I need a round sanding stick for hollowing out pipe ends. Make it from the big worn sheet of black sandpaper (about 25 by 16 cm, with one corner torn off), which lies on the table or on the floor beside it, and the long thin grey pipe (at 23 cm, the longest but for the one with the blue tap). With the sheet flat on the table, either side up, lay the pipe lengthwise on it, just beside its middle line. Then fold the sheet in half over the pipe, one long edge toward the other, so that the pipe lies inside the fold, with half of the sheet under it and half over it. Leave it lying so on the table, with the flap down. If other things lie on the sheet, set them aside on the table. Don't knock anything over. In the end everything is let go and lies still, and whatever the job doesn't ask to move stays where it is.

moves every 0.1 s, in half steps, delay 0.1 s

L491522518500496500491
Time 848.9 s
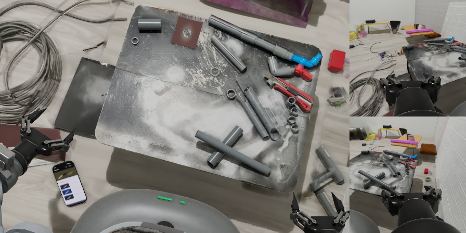C576 R584784272500560580600499500097e533744136 L421780322541558571586502449097e397748178

L480546534500494500491
L476558542499494498493e466506530
L474560542499492498489e458500531
L475562540497494499490
L475560540499494498493
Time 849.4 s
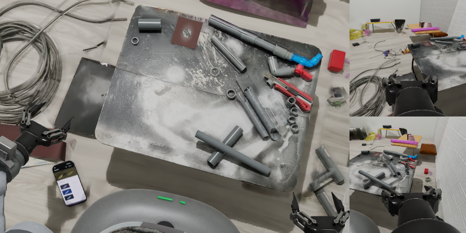C576 R584784272500560580600499500097e533744136 L416791331537557573589502454084e392750184

L474558542499492498488
L473562540499492498490e478512535
L474560542499492498492e472510537
L476566537497492499488
L481564538499492498490
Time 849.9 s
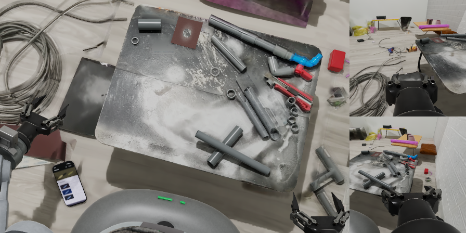C576 R584784272500560580600499500097e533744136 L410805341533556576592501460069e389755193

L481562538500494500493
L480564536498494501491e494518538
L482568533498494501492e494518540
L485568530499496498494
L487570530499498498494
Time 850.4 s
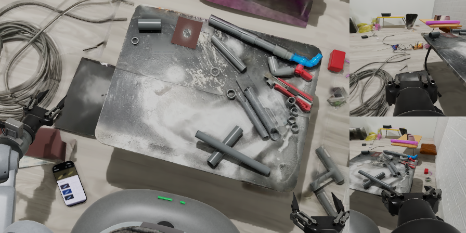C576 R584784272500560580600499500097e533744136 L406820351529556578594500465055e389761202

L484572528498500501495
L488574527
L489574525498500501494
L493576523498500501495
L492576521
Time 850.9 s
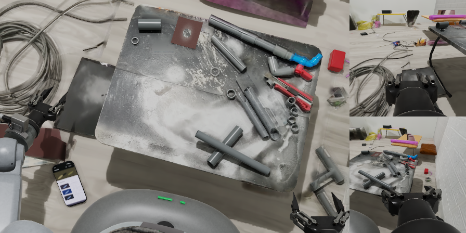C576 R584784272500560580600499500097e533744136 L403837358529556578594500465048e391766213

L492576521498500501494
L492578520498498501494
L494578519
L495576516
L495570510
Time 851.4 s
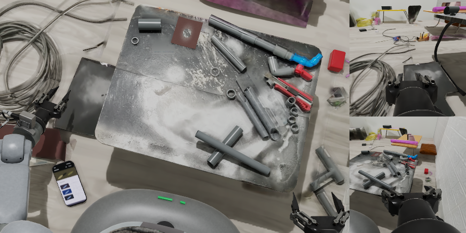C576 R584784272500560580600499500097e533744136 L402854364529556578594500465041e394770224

L496560506
L497542503
L498534501
L500530500
L499530498
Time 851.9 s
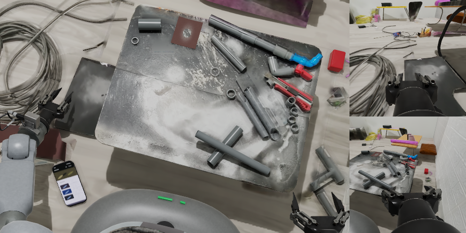C576 R584784272500560580600499500097e533744136 L402865366528556578594500466041e397772233

L500524500
L500520500
L502516499
L502514499
L502514499
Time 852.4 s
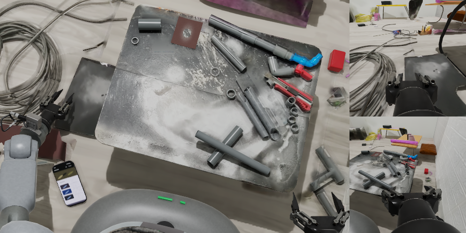C576 R584784272500560580600499500097e533744136 L401869367528556578594500466041e398773236

L502514499
L502512499
L501508497
L502504499
hold
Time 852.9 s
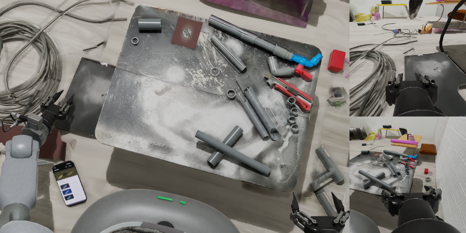C576 R584784272500560580600499500097e533744136 L401872367528556578594500466041e398773238

hold
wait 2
L502504499
L500510500
L500512500
L500514500
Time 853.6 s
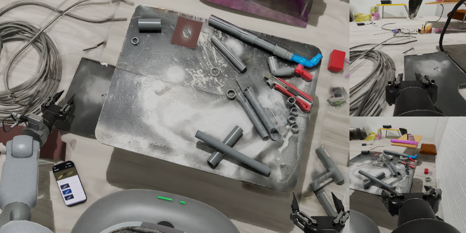C576 R584784272500560580600499500097e533744136 L402873367528556578594500466041e399773239

L501512502
L501512502
L500512500
L500514500
L500514500
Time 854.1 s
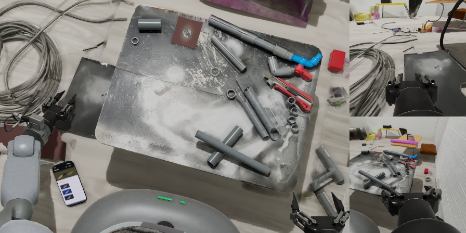C576 R584784272500560580600499500097e533744136 L402875367528556578594500466041e400773242

L500514500
L499514498
L499514498
L499512498
L499512498
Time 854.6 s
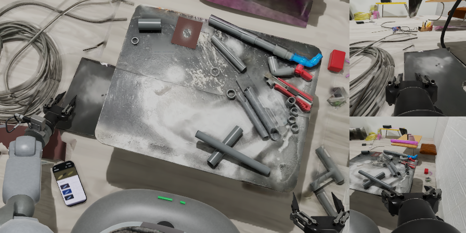C576 R584784272500560580600499500097e533744136 L402878368528556578594500466041e401773245

L500500500
L500500500500500500500
hold
L499504498
L500498500
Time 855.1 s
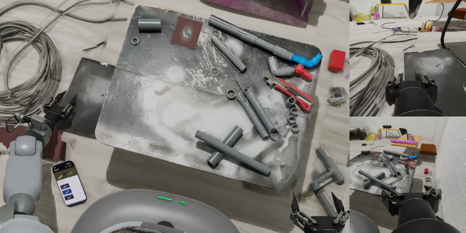C576 R584784272500560580600499500097e533744136 L402878368529555578594500466041e401773246

L499496498
L499496498500500500460
L497498499500500500460
L497500499500500500471
L497500499500500500491
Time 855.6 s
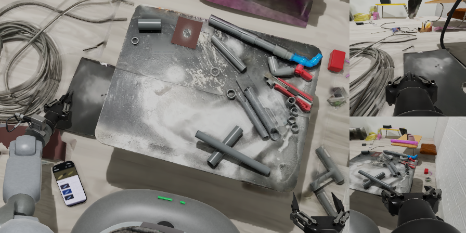C576 R584784272500560580600499500097e533744136 L402878368529555578594500465010e401773245

L497500499500498500492
L497500499500498500492
hold
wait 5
L506476504
L511454507
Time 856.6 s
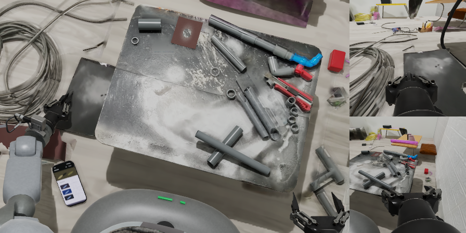C576 R584784272500560580600499500097e533744136 L402877368528556578594500466009e401773244

L519434513
L525430513
L531426511
L532426508
L534422506
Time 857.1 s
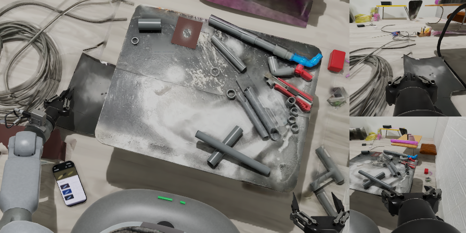C576 R584784272500560580600499500097e533744136 L407864368528556578594500466009e399773233

L534422506
L534420506
L532420506
L525420506
L523420507
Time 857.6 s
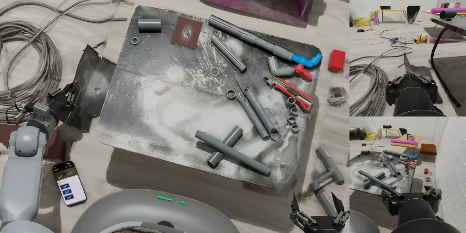C576 R584784272500560580600499500097e533744136 L414847368528556578594500466009e398772224

L522416510
L522412510501500497492
L518398515500498494492
L516388518499496490492
L514380518499496490492
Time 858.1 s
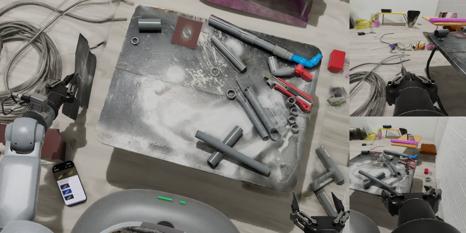C576 R584784272500560580600499500097e533744136 L418827370528557577595496468009e396770221

L513380521499496490492e482494514
L514376523501496489492e478494522
L513380521501498491492
L514382518
L512390511e353396546
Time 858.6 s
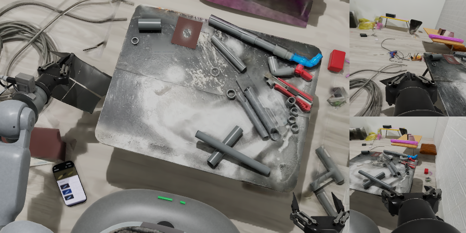C576 R584784272500560580600499500097e533744136 L420798374531556577595485473009e386765226

L523396507e384400551
L522394510
L520392510
L516388511e434406555
L509428510e457436535
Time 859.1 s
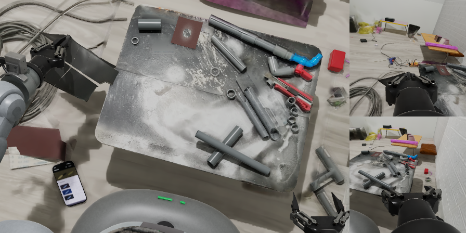C576 R584784272500560580600499500097e533744136 L424772376531557576595485472009e361744237

L505476503
L501504497
hold
hold
hold
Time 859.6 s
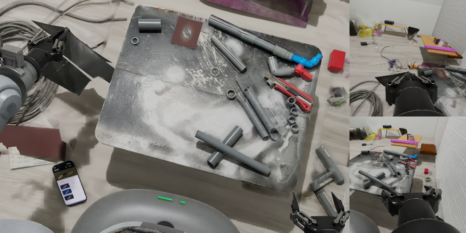C576 R584784272500560580600499500097e533744136 L425766377531556577595487472009e356737241

hold
hold
hold
hold
hold
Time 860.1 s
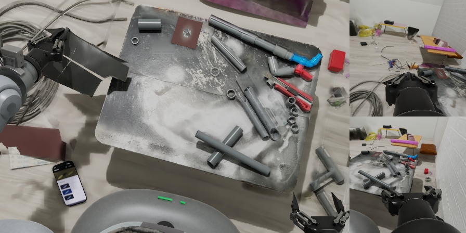C576 R584784272500560580600499500097e533744136 L425766377531556577595486471009e356737241

hold
hold
hold
hold
hold
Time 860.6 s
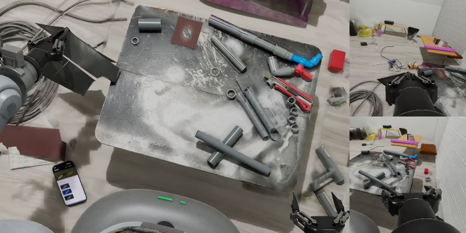C576 R584784272500560580600499500097e533744136 L425766377531556577595486471009e356737241

hold
hold
hold
hold
hold
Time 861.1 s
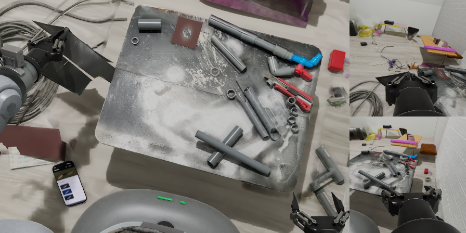C576 R584784272500560580600499500097e533744136 L425766377531556577595486471009e356737241

hold
hold
hold
hold
hold
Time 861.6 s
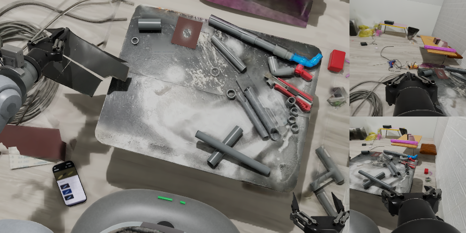C576 R584784272500560580600499500097e533744136 L425766377531556577595486471009e356737241

hold
hold
hold
hold
hold
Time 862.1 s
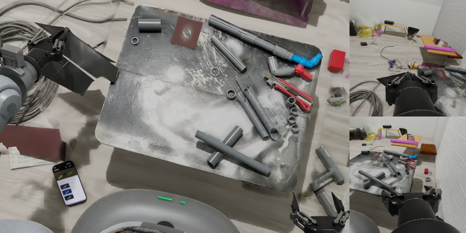C576 R584784272500560580600499500097e533744136 L425766377531556577595486471009e356737241

hold
hold
hold
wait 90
L520478502
L539454502
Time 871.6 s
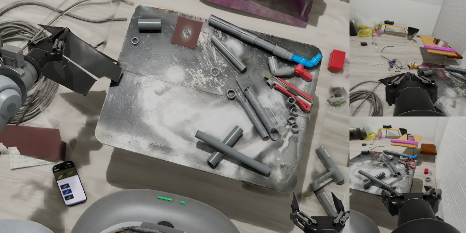C576 R584784272500560580600499500097e533744136 L425766377531556577595487472009e356736242

L563452498e487466551
L571468491e488464552
L553488489
L556492490
L565496491e502480550
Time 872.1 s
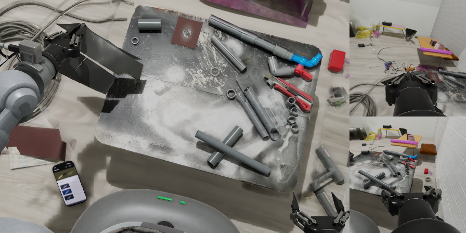C576 R584784272500560580600499500097e533744136 L438758376530556577595487472009e355732252

L573498486e503478554
L567498486500500500492
L575500484
L577498483e531520549
L573498486e528510552
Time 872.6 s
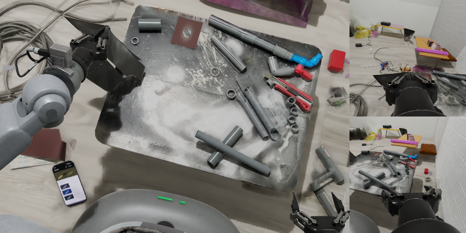C576 R584784272500560580600499500097e533744136 L455758373530556577595486473009e361736263

L570498489
L573500486499502498492
L572496487e543522547
L572496489e542512551
L570498488
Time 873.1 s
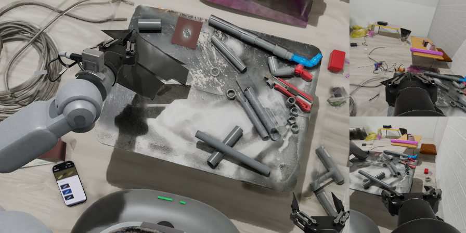C576 R584784272500560580600499500097e533744136 L472757371530556577595486473009e371742275

L572502487497502499492
L572500489e553514546
L566500491e543500547
L564510489
L567520486
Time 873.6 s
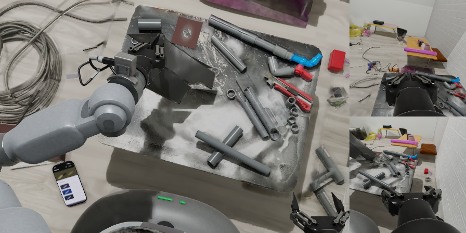C576 R584784272500560580600499500097e533744136 L489757368531556577595485472009e384746286

L549518488
L543522490499500498492e521496520
L547528491e528498520
L546536474
L534536463
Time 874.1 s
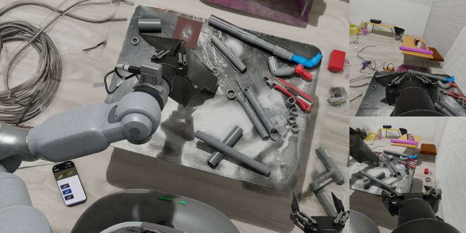C576 R584784272500560580600499500097e533744136 L502762364532555577595483472009e393749290

L513530451
L501524441497502499492
L493520435
L486520433
L486520431
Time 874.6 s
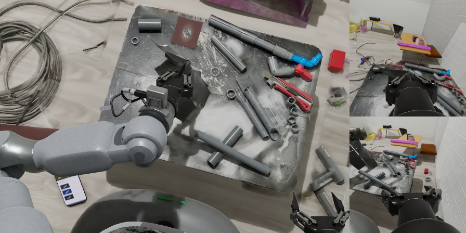C576 R584784272500560580600499500097e533744136 L504768352532556576595483472009e394753285

L486518431e482524451
L477516444e475520449
L472516452
L453510480
L443510493
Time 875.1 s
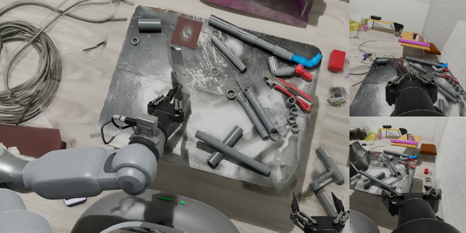C576 R584784272500560580600499500097e533744136 L497772339533556576594483472009e387755276

L432508510e421460459
L429510515e422454456
L453506511
L455510511
L446516509
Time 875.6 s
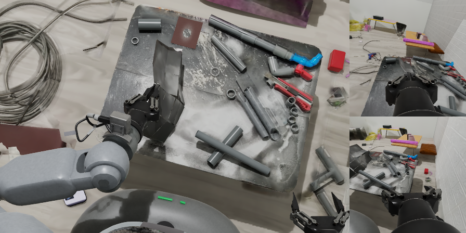C576 R584784272500560580600499500097e533744136 L483774341533556576594483472009e370745268

L430528511
L433532507
L436540504
L437546506e458442469
L445554506503500508492e477472474
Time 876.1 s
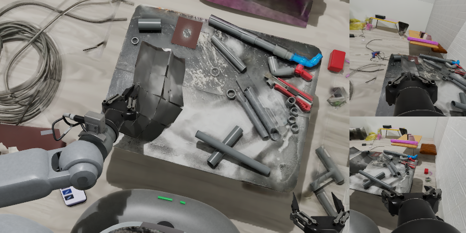C576 R584784272500560580600499500097e533744136 L468781343534556576594482472009e357730263

L453560509504498513492
L463566510503498516492
L470572510503500516492
L472574509503500516492
L473570509501500516492
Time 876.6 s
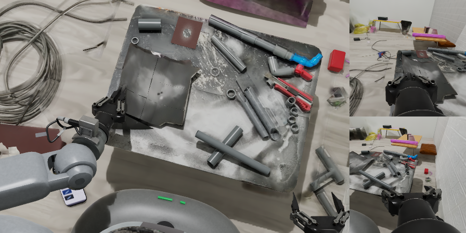C576 R584784272500560580600499500097e533744136 L459795346527555579596494471009e355729259

L482546504499500511492
L483534506
L484530508e500506487
L479534507e500506487
L483524506
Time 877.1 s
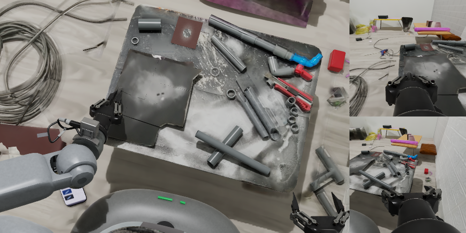C576 R584784272500560580600499500097e533744136 L455805347524557579596499471009e356732258

L485516507
L487514506
L485514505
L487512504
L487512504
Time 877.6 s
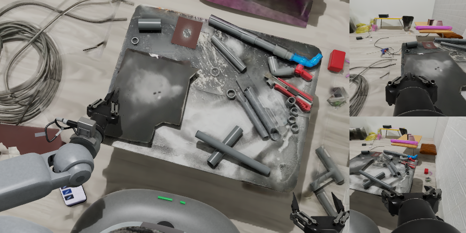C576 R584784272500560580600499500097e533744136 L452809348524557579596499471009e356732257

L489510504
L487512504
L491508503
L492506503
L496502501
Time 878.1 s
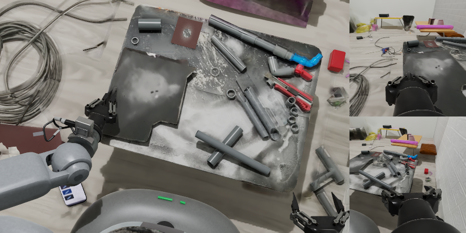C576 R584784272500560580600499500097e533744136 L450811349524557579596499471009e356731257

L496502501
L496502501
L496502501
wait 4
L499500498500500500522
L499500498500500500522
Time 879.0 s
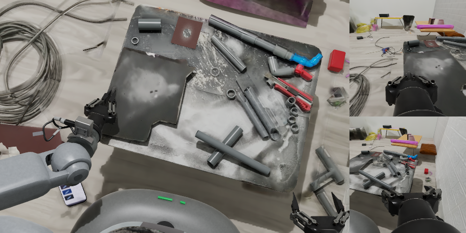C576 R584784272500560580600499500097e533744136 L450811349524557579596500471010e356731257

L502498499500500500519
L502496499500500500506
L506466498500504500500
L508434497500508500500
L525424494503516501500
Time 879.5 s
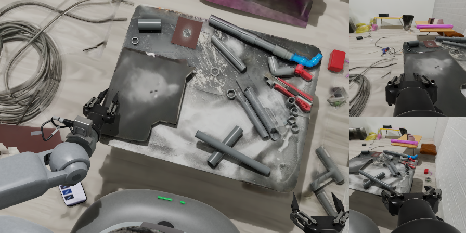C576 R584784272500560580600499500097e533744136 L449808349524557578595500470030e355729257

L542434486503522501500
L556454477501528502509
L563464475501530502509
L544478481501522502506e500498500
L544482479501522502507
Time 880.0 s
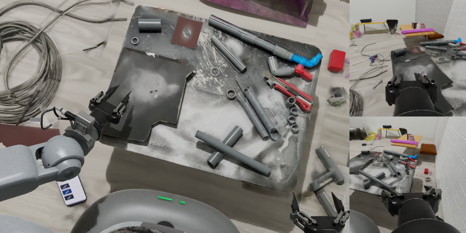C576 R584784272500560580600499500097e533744136 L461795345539557572587503451037e352720260

L555478476499528504506
L546480481501522502505
L547476482503522501507
L556480473499528504506
L545480483501522502505
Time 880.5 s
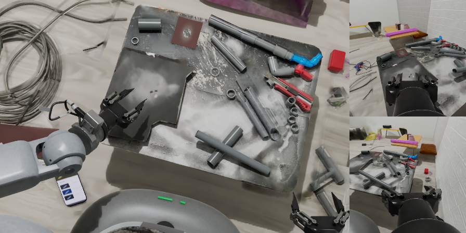C576 R584784272500560580600499500097e533744136 L473791340552559562574505433046e352720261

L548480480500522500507
L558484470499528504506
L544484481501522502500
L546486479501522502507
L555488469501528504506
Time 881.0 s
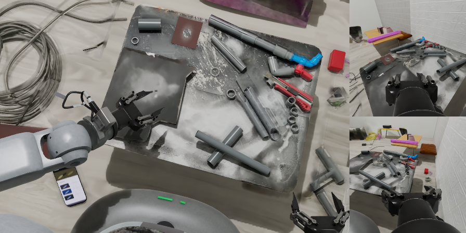C576 R584784272500560580600499500097e533744136 L485786334563560550558507419054e355723265

L545488477500522500505
L541494478501522502500
L551496470502530506500
L563494462501536504500
L561496463501536504500
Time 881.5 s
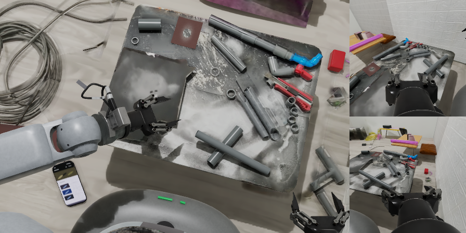C576 R584784272500560580600499500097e533744136 L499784327572561533535509407059e359728271

L561502461499536504500
L563504460499536504500e542512558
L559506462499534504500e545506561
L558508460502534506500
L560508459501536504500
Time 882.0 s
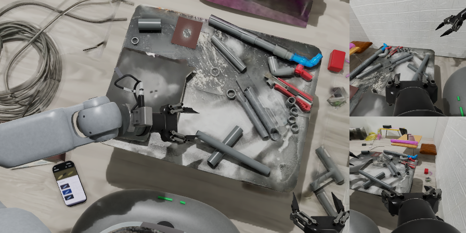C576 R584784272500560580600499500097e533744136 L515785316576564509503511401059e369732283

L560508459499536504500
L535506480501520504500
L535506478501520504500
L546512466499530504500e556490555
L558518464501530502500e567492558
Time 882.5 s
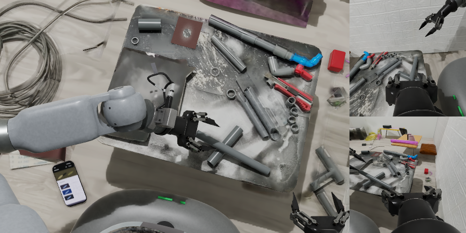C576 R584784272500560580600499500097e533744136 L527786306574567490477511403059e382735294

L542530475501522504500
L532530477499518504500
L527524487501512502500
L520522491501508502500
L513520489499508503500
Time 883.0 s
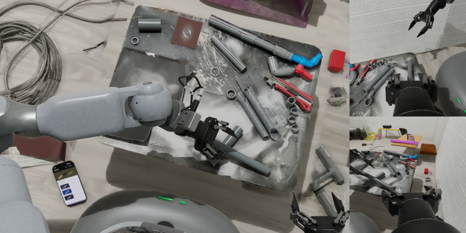C576 R584784272500560580600499500097e533744136 L537792300569568478460511409059e394734303

L515514493501506502500
L511514496500504500500e515490514
L508512493500504500500e513488515
L505512496
L508508493500504500500
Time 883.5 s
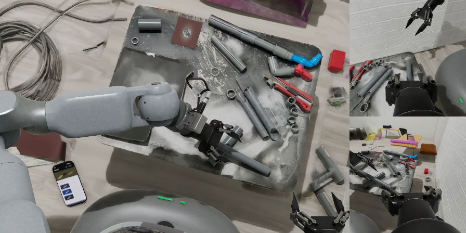C576 R584784272500560580600499500097e533744136 L540795299568569475456510411059e398734305

L509508495
L507508496501504502500
L505504496
hold
hold
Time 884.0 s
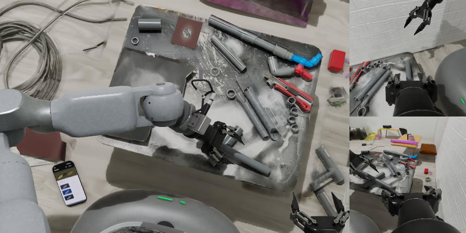C576 R584784272500560580600499500097e533744136 L541797298567569473454510412059e400734306

hold
hold
L500518500500500500487
L499532503500498500487
L496536501498498501490
L498528501
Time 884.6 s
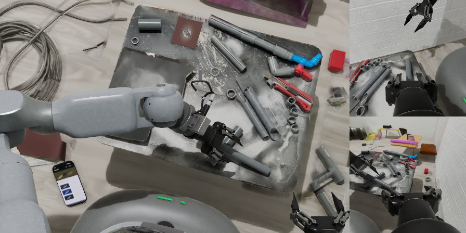C576 R584784272500560580600499500097e533744136 L541800298567569474454510412048e401735305

L500518500
L500516500500500500493
L500514500500500500493
L498514501500498500495
L500514500
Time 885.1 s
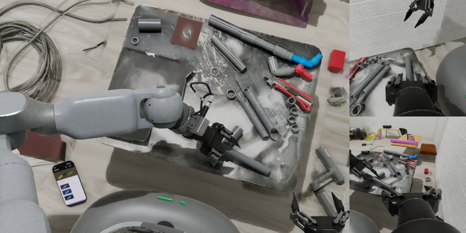C576 R584784272500560580600499500097e533744136 L541805299567569474455510411041e401736305

L497514499
L498514501
L500510500
L500506500500500500460
L499502498499500498460
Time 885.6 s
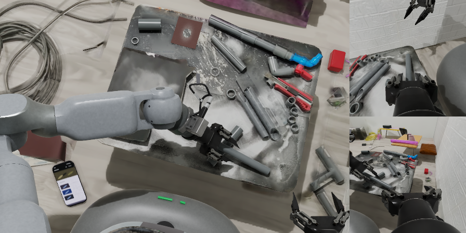C576 R584784272500560580600499500097e533744136 L541807299567569474455510411035e401737304

L499502498499500498471
L499502498500500500480e501494504
L498502501500500500480e502494506
L498502501500500500480
hold
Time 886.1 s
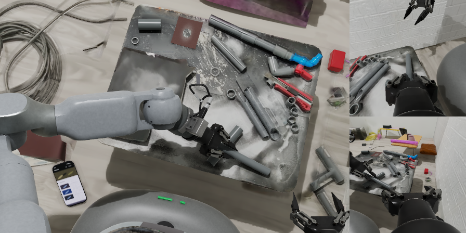C576 R584784272500560580600499500097e533744136 L541807299568569474455511411021e401737304

hold
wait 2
L491466505500492500490
L483430512499482498490
L478422518500476494490
L475442519500472494490
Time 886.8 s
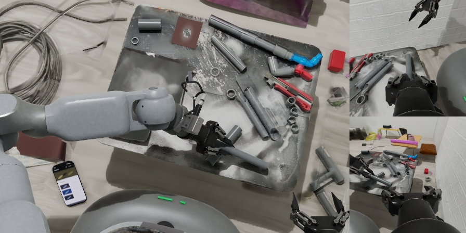C576 R584784272500560580600499500097e533744136 L538800302570569480464510407021e395735303

L462472519498468494490
L459478522499466492490
L453486524500466494490
L456484525500466494490
L458484526500466494490e452486463
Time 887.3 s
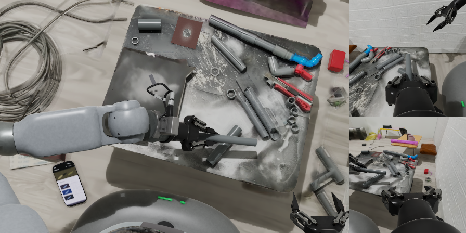C576 R584784272500560580600499500097e533744136 L526795310575566503495511401021e380735292

L456488527498466494490e456484468
L456490525498466494490
L456490525500466494490
L458488526500466494490
L458490526500466494490
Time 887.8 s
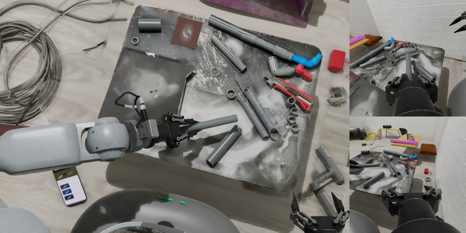C576 R584784272500560580600499500097e533744136 L513794319573563527527510404021e369733282

L457494529500466494490
L455496530500466494490e480490479
L454498532500466494490e484492482
L454500528498466494490
L454502528498464494490
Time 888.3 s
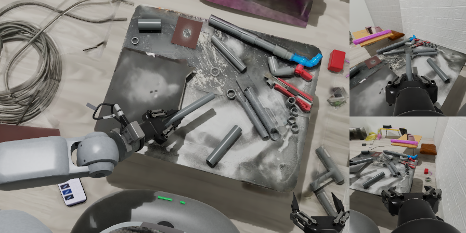C576 R584784272500560580600499500097e533744136 L500795328563560549557508418021e364732276

L456500531500464494490
L456504531499466492490
L456504531499466492490
L456508531498464494490
L458508531498464494490
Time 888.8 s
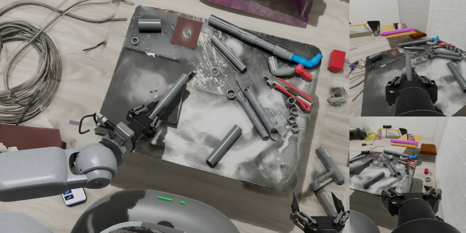C576 R584784272500560580600499500097e533744136 L486797336546558567580504441021e363735270

L464518526500468494490
L471526522501474496490e515538476
L480524515499482498490e514534479
L486518515501486497490
L491516511501488497490
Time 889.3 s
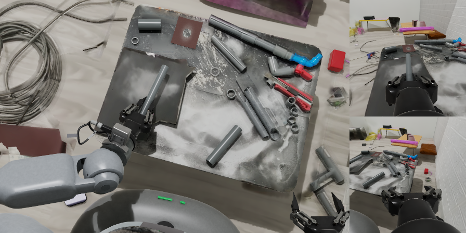C576 R584784272500560580600499500097e533744136 L477802341531557576592501461021e367742266

L494518506499492498490
L497512505501494497490
L498508507501494497490
L499508504499494498490
L497508505
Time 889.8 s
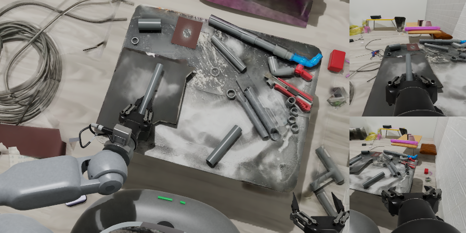C576 R584784272500560580600499500097e533744136 L475806342527557578594501467021e369746265

L499508503499494498490
L497506505501494497490
L501502504
hold
L504496501
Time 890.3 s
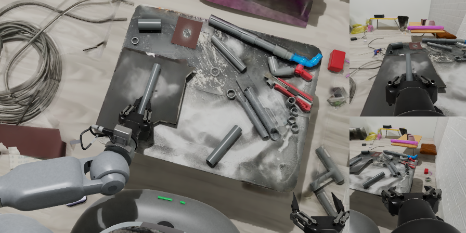C576 R584784272500560580600499500097e533744136 L474809343524557579596500471021e370747264

L504494501
L504496501
L503496501
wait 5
L503504501
L503508503
L501508504
L501510502
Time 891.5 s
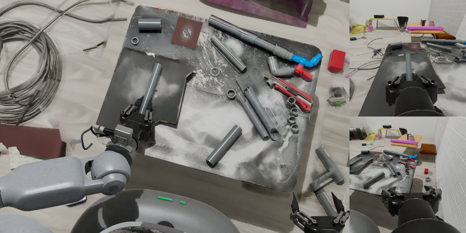C576 R584784272500560580600499500097e533744136 L475809343525556579596499471021e370748264

L501510502
L500514500
L498514501
L499516498
L497516499
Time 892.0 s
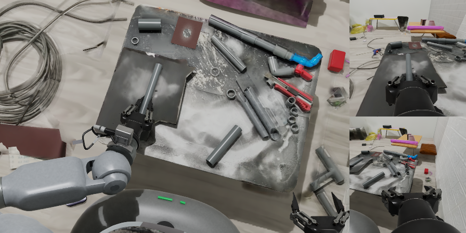C576 R584784272500560580600499500097e533744136 L475811344525556579596499471021e371749264

L499516498
L500500500
L500500500500500500490
hold
hold
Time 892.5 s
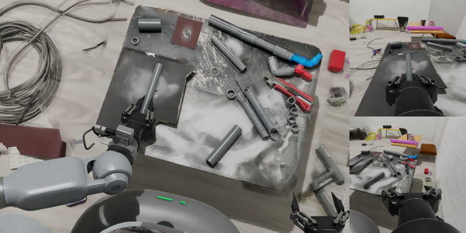C576 R584784272500560580600499500097e533744136 L476811344525555580596499471021e371749264

L497504499500500500516
L497504499500500500516
L497502499501500502514
L498500501501500502505
L496464501
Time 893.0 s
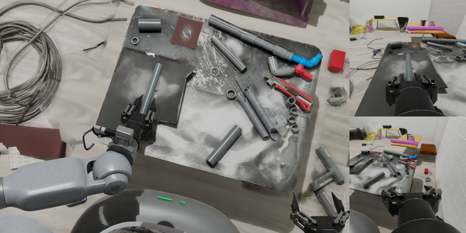C576 R584784272500560580600499500097e533744136 L476811344525555580596499471035e371748264

L494430502
L471438507
L446470509499500498500
L433494507
L436494511e457448478
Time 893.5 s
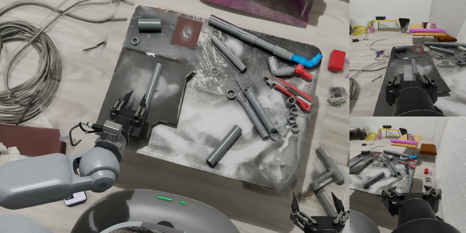C576 R584784272500560580600499500097e533744136 L468803345525556579596499471036e364740264

L437500508499502503500e461450477
L441502507
L460500507
L473512502
L480520502
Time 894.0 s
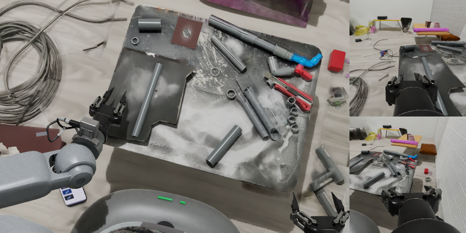C576 R584784272500560580600499500097e533744136 L455803347525556579595500470036e356728261

L480522502
L484518501
L488514502
L490512501
L490510501
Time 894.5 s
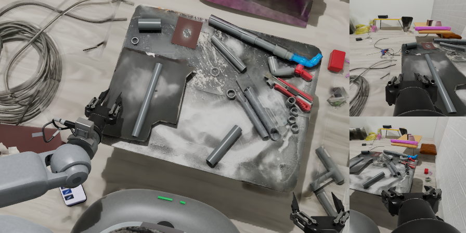C576 R584784272500560580600499500097e533744136 L451807347525556579595500470036e355727260

L490510501
L492510501
L492510501
L496506499
L497502499
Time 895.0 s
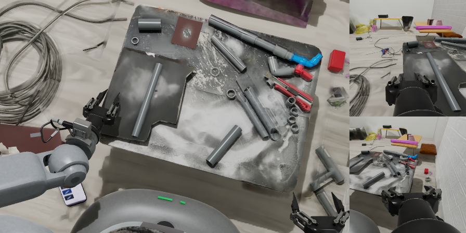C576 R584784272500560580600499500097e533744136 L450809348525556579595500470036e355727260

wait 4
L498506501
L498510501
L498514501
L500512500
L500512500
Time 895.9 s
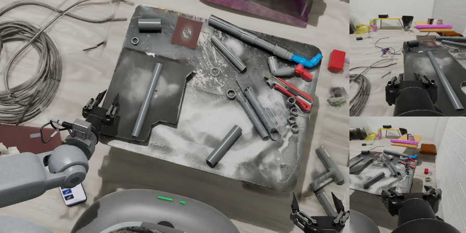C576 R584784272500560580600499500097e533744136 L449811348525556579595500470036e355727260

L502512499
L501514497
L501516497
L500500500
L500500500500500500500
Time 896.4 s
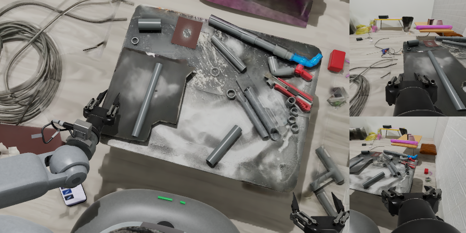C576 R584784272500560580600499500097e533744136 L449812348525555579595500470036e355728259

hold
hold
L500496500
L500492500
L502492499500500500465
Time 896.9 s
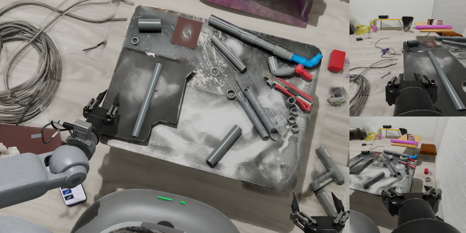C576 R584784272500560580600499500097e533744136 L449812348525555579595500470036e355728259

L503496501500500500465
L501498502500500500475
L501498502500500500492
L501498502500500500492
L501496502500500500492
L501496502
hold
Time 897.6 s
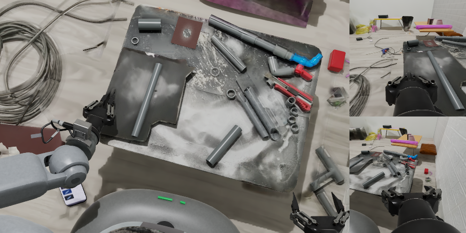C576 R584784272500560580600499500097e533744136 L449811348525556579595500470009e355728260

hold
hold
L508472497500500500508
L513442496
L531428492
L544434488
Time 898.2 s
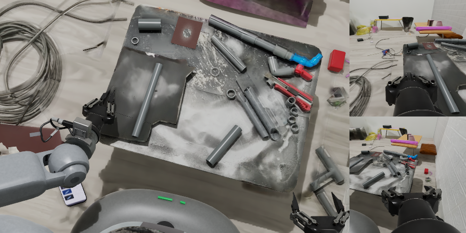C576 R584784272500560580600499500097e533744136 L450804348524556579595501470010e355726260

L556446484
L563454481
L570468477e535570493
L574480476e545582489
L572500474
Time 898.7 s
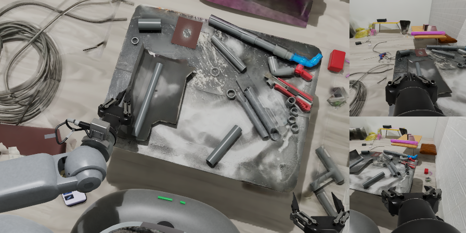C576 R584784272500560580600499500097e533744136 L464793343524556579595501470010e360735261

L570512477
L541514484
L532520489
L531526492
L535532486
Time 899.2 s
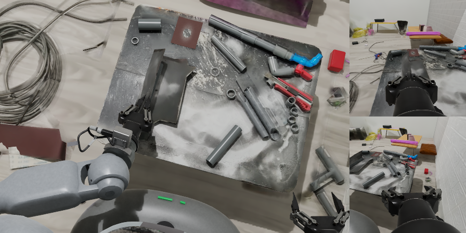C576 R584784272500560580600499500097e533744136 L477795339525555579595500470010e370749260

L518520492e519524487
L509520497e512516485
L504524499
L501526497
L503522497
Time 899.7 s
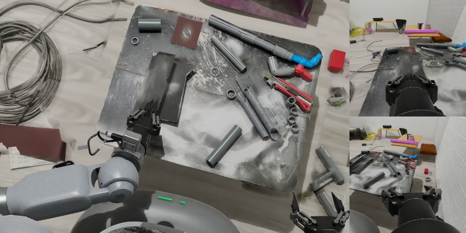C576 R584784272500560580600499500097e533744136 L481800338525555579595500470010e374754258

L503520497
L503518497
L503516495
L503514495
L503516495
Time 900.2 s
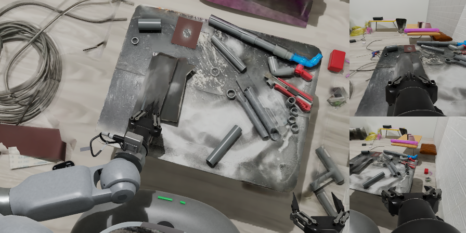C576 R584784272500560580600499500097e533744136 L482804338525555579595500470010e375755258

L503512497
L503508497
L501504497
L501502497
L501502497
L501502497
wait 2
L499500498500500500519
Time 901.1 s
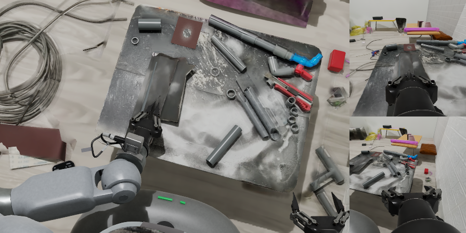C576 R584784272500560580600499500097e533744136 L482805338525556579595501470010e376756258

L499500498500500500519
L500498500500500500515
hold
L499470503
L497444503
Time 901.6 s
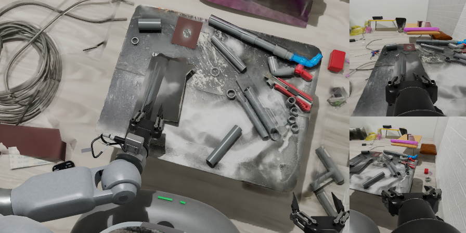C576 R584784272500560580600499500097e533744136 L482805337525556579595501470028e375755258

L484426514
L469428521
L453428530e460460499
L448428534e455452498
L467456521
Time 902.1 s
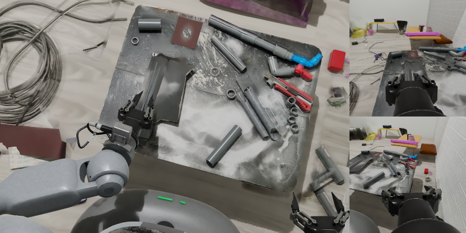C576 R584784272500560580600499500097e533744136 L475789342525556579595500470028e370750259

L490482508
hold
hold
hold
hold
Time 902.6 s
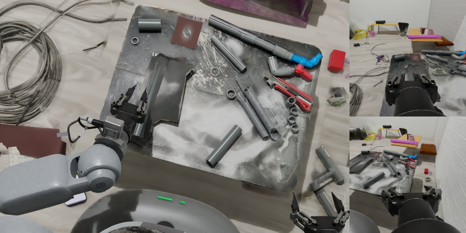C576 R584784272500560580600499500097e533744136 L472785344525555580595501470028e367746259

hold
hold
hold
hold
hold
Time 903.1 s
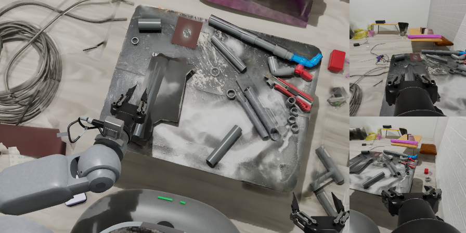C576 R584784272500560580600499500097e533744136 L472786343525556579595500470028e367746259

hold
hold
hold
hold
hold
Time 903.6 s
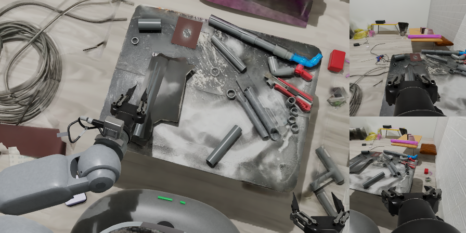C576 R584784272500560580600499500097e533744136 L472786343525556579595500470028e367746259

done
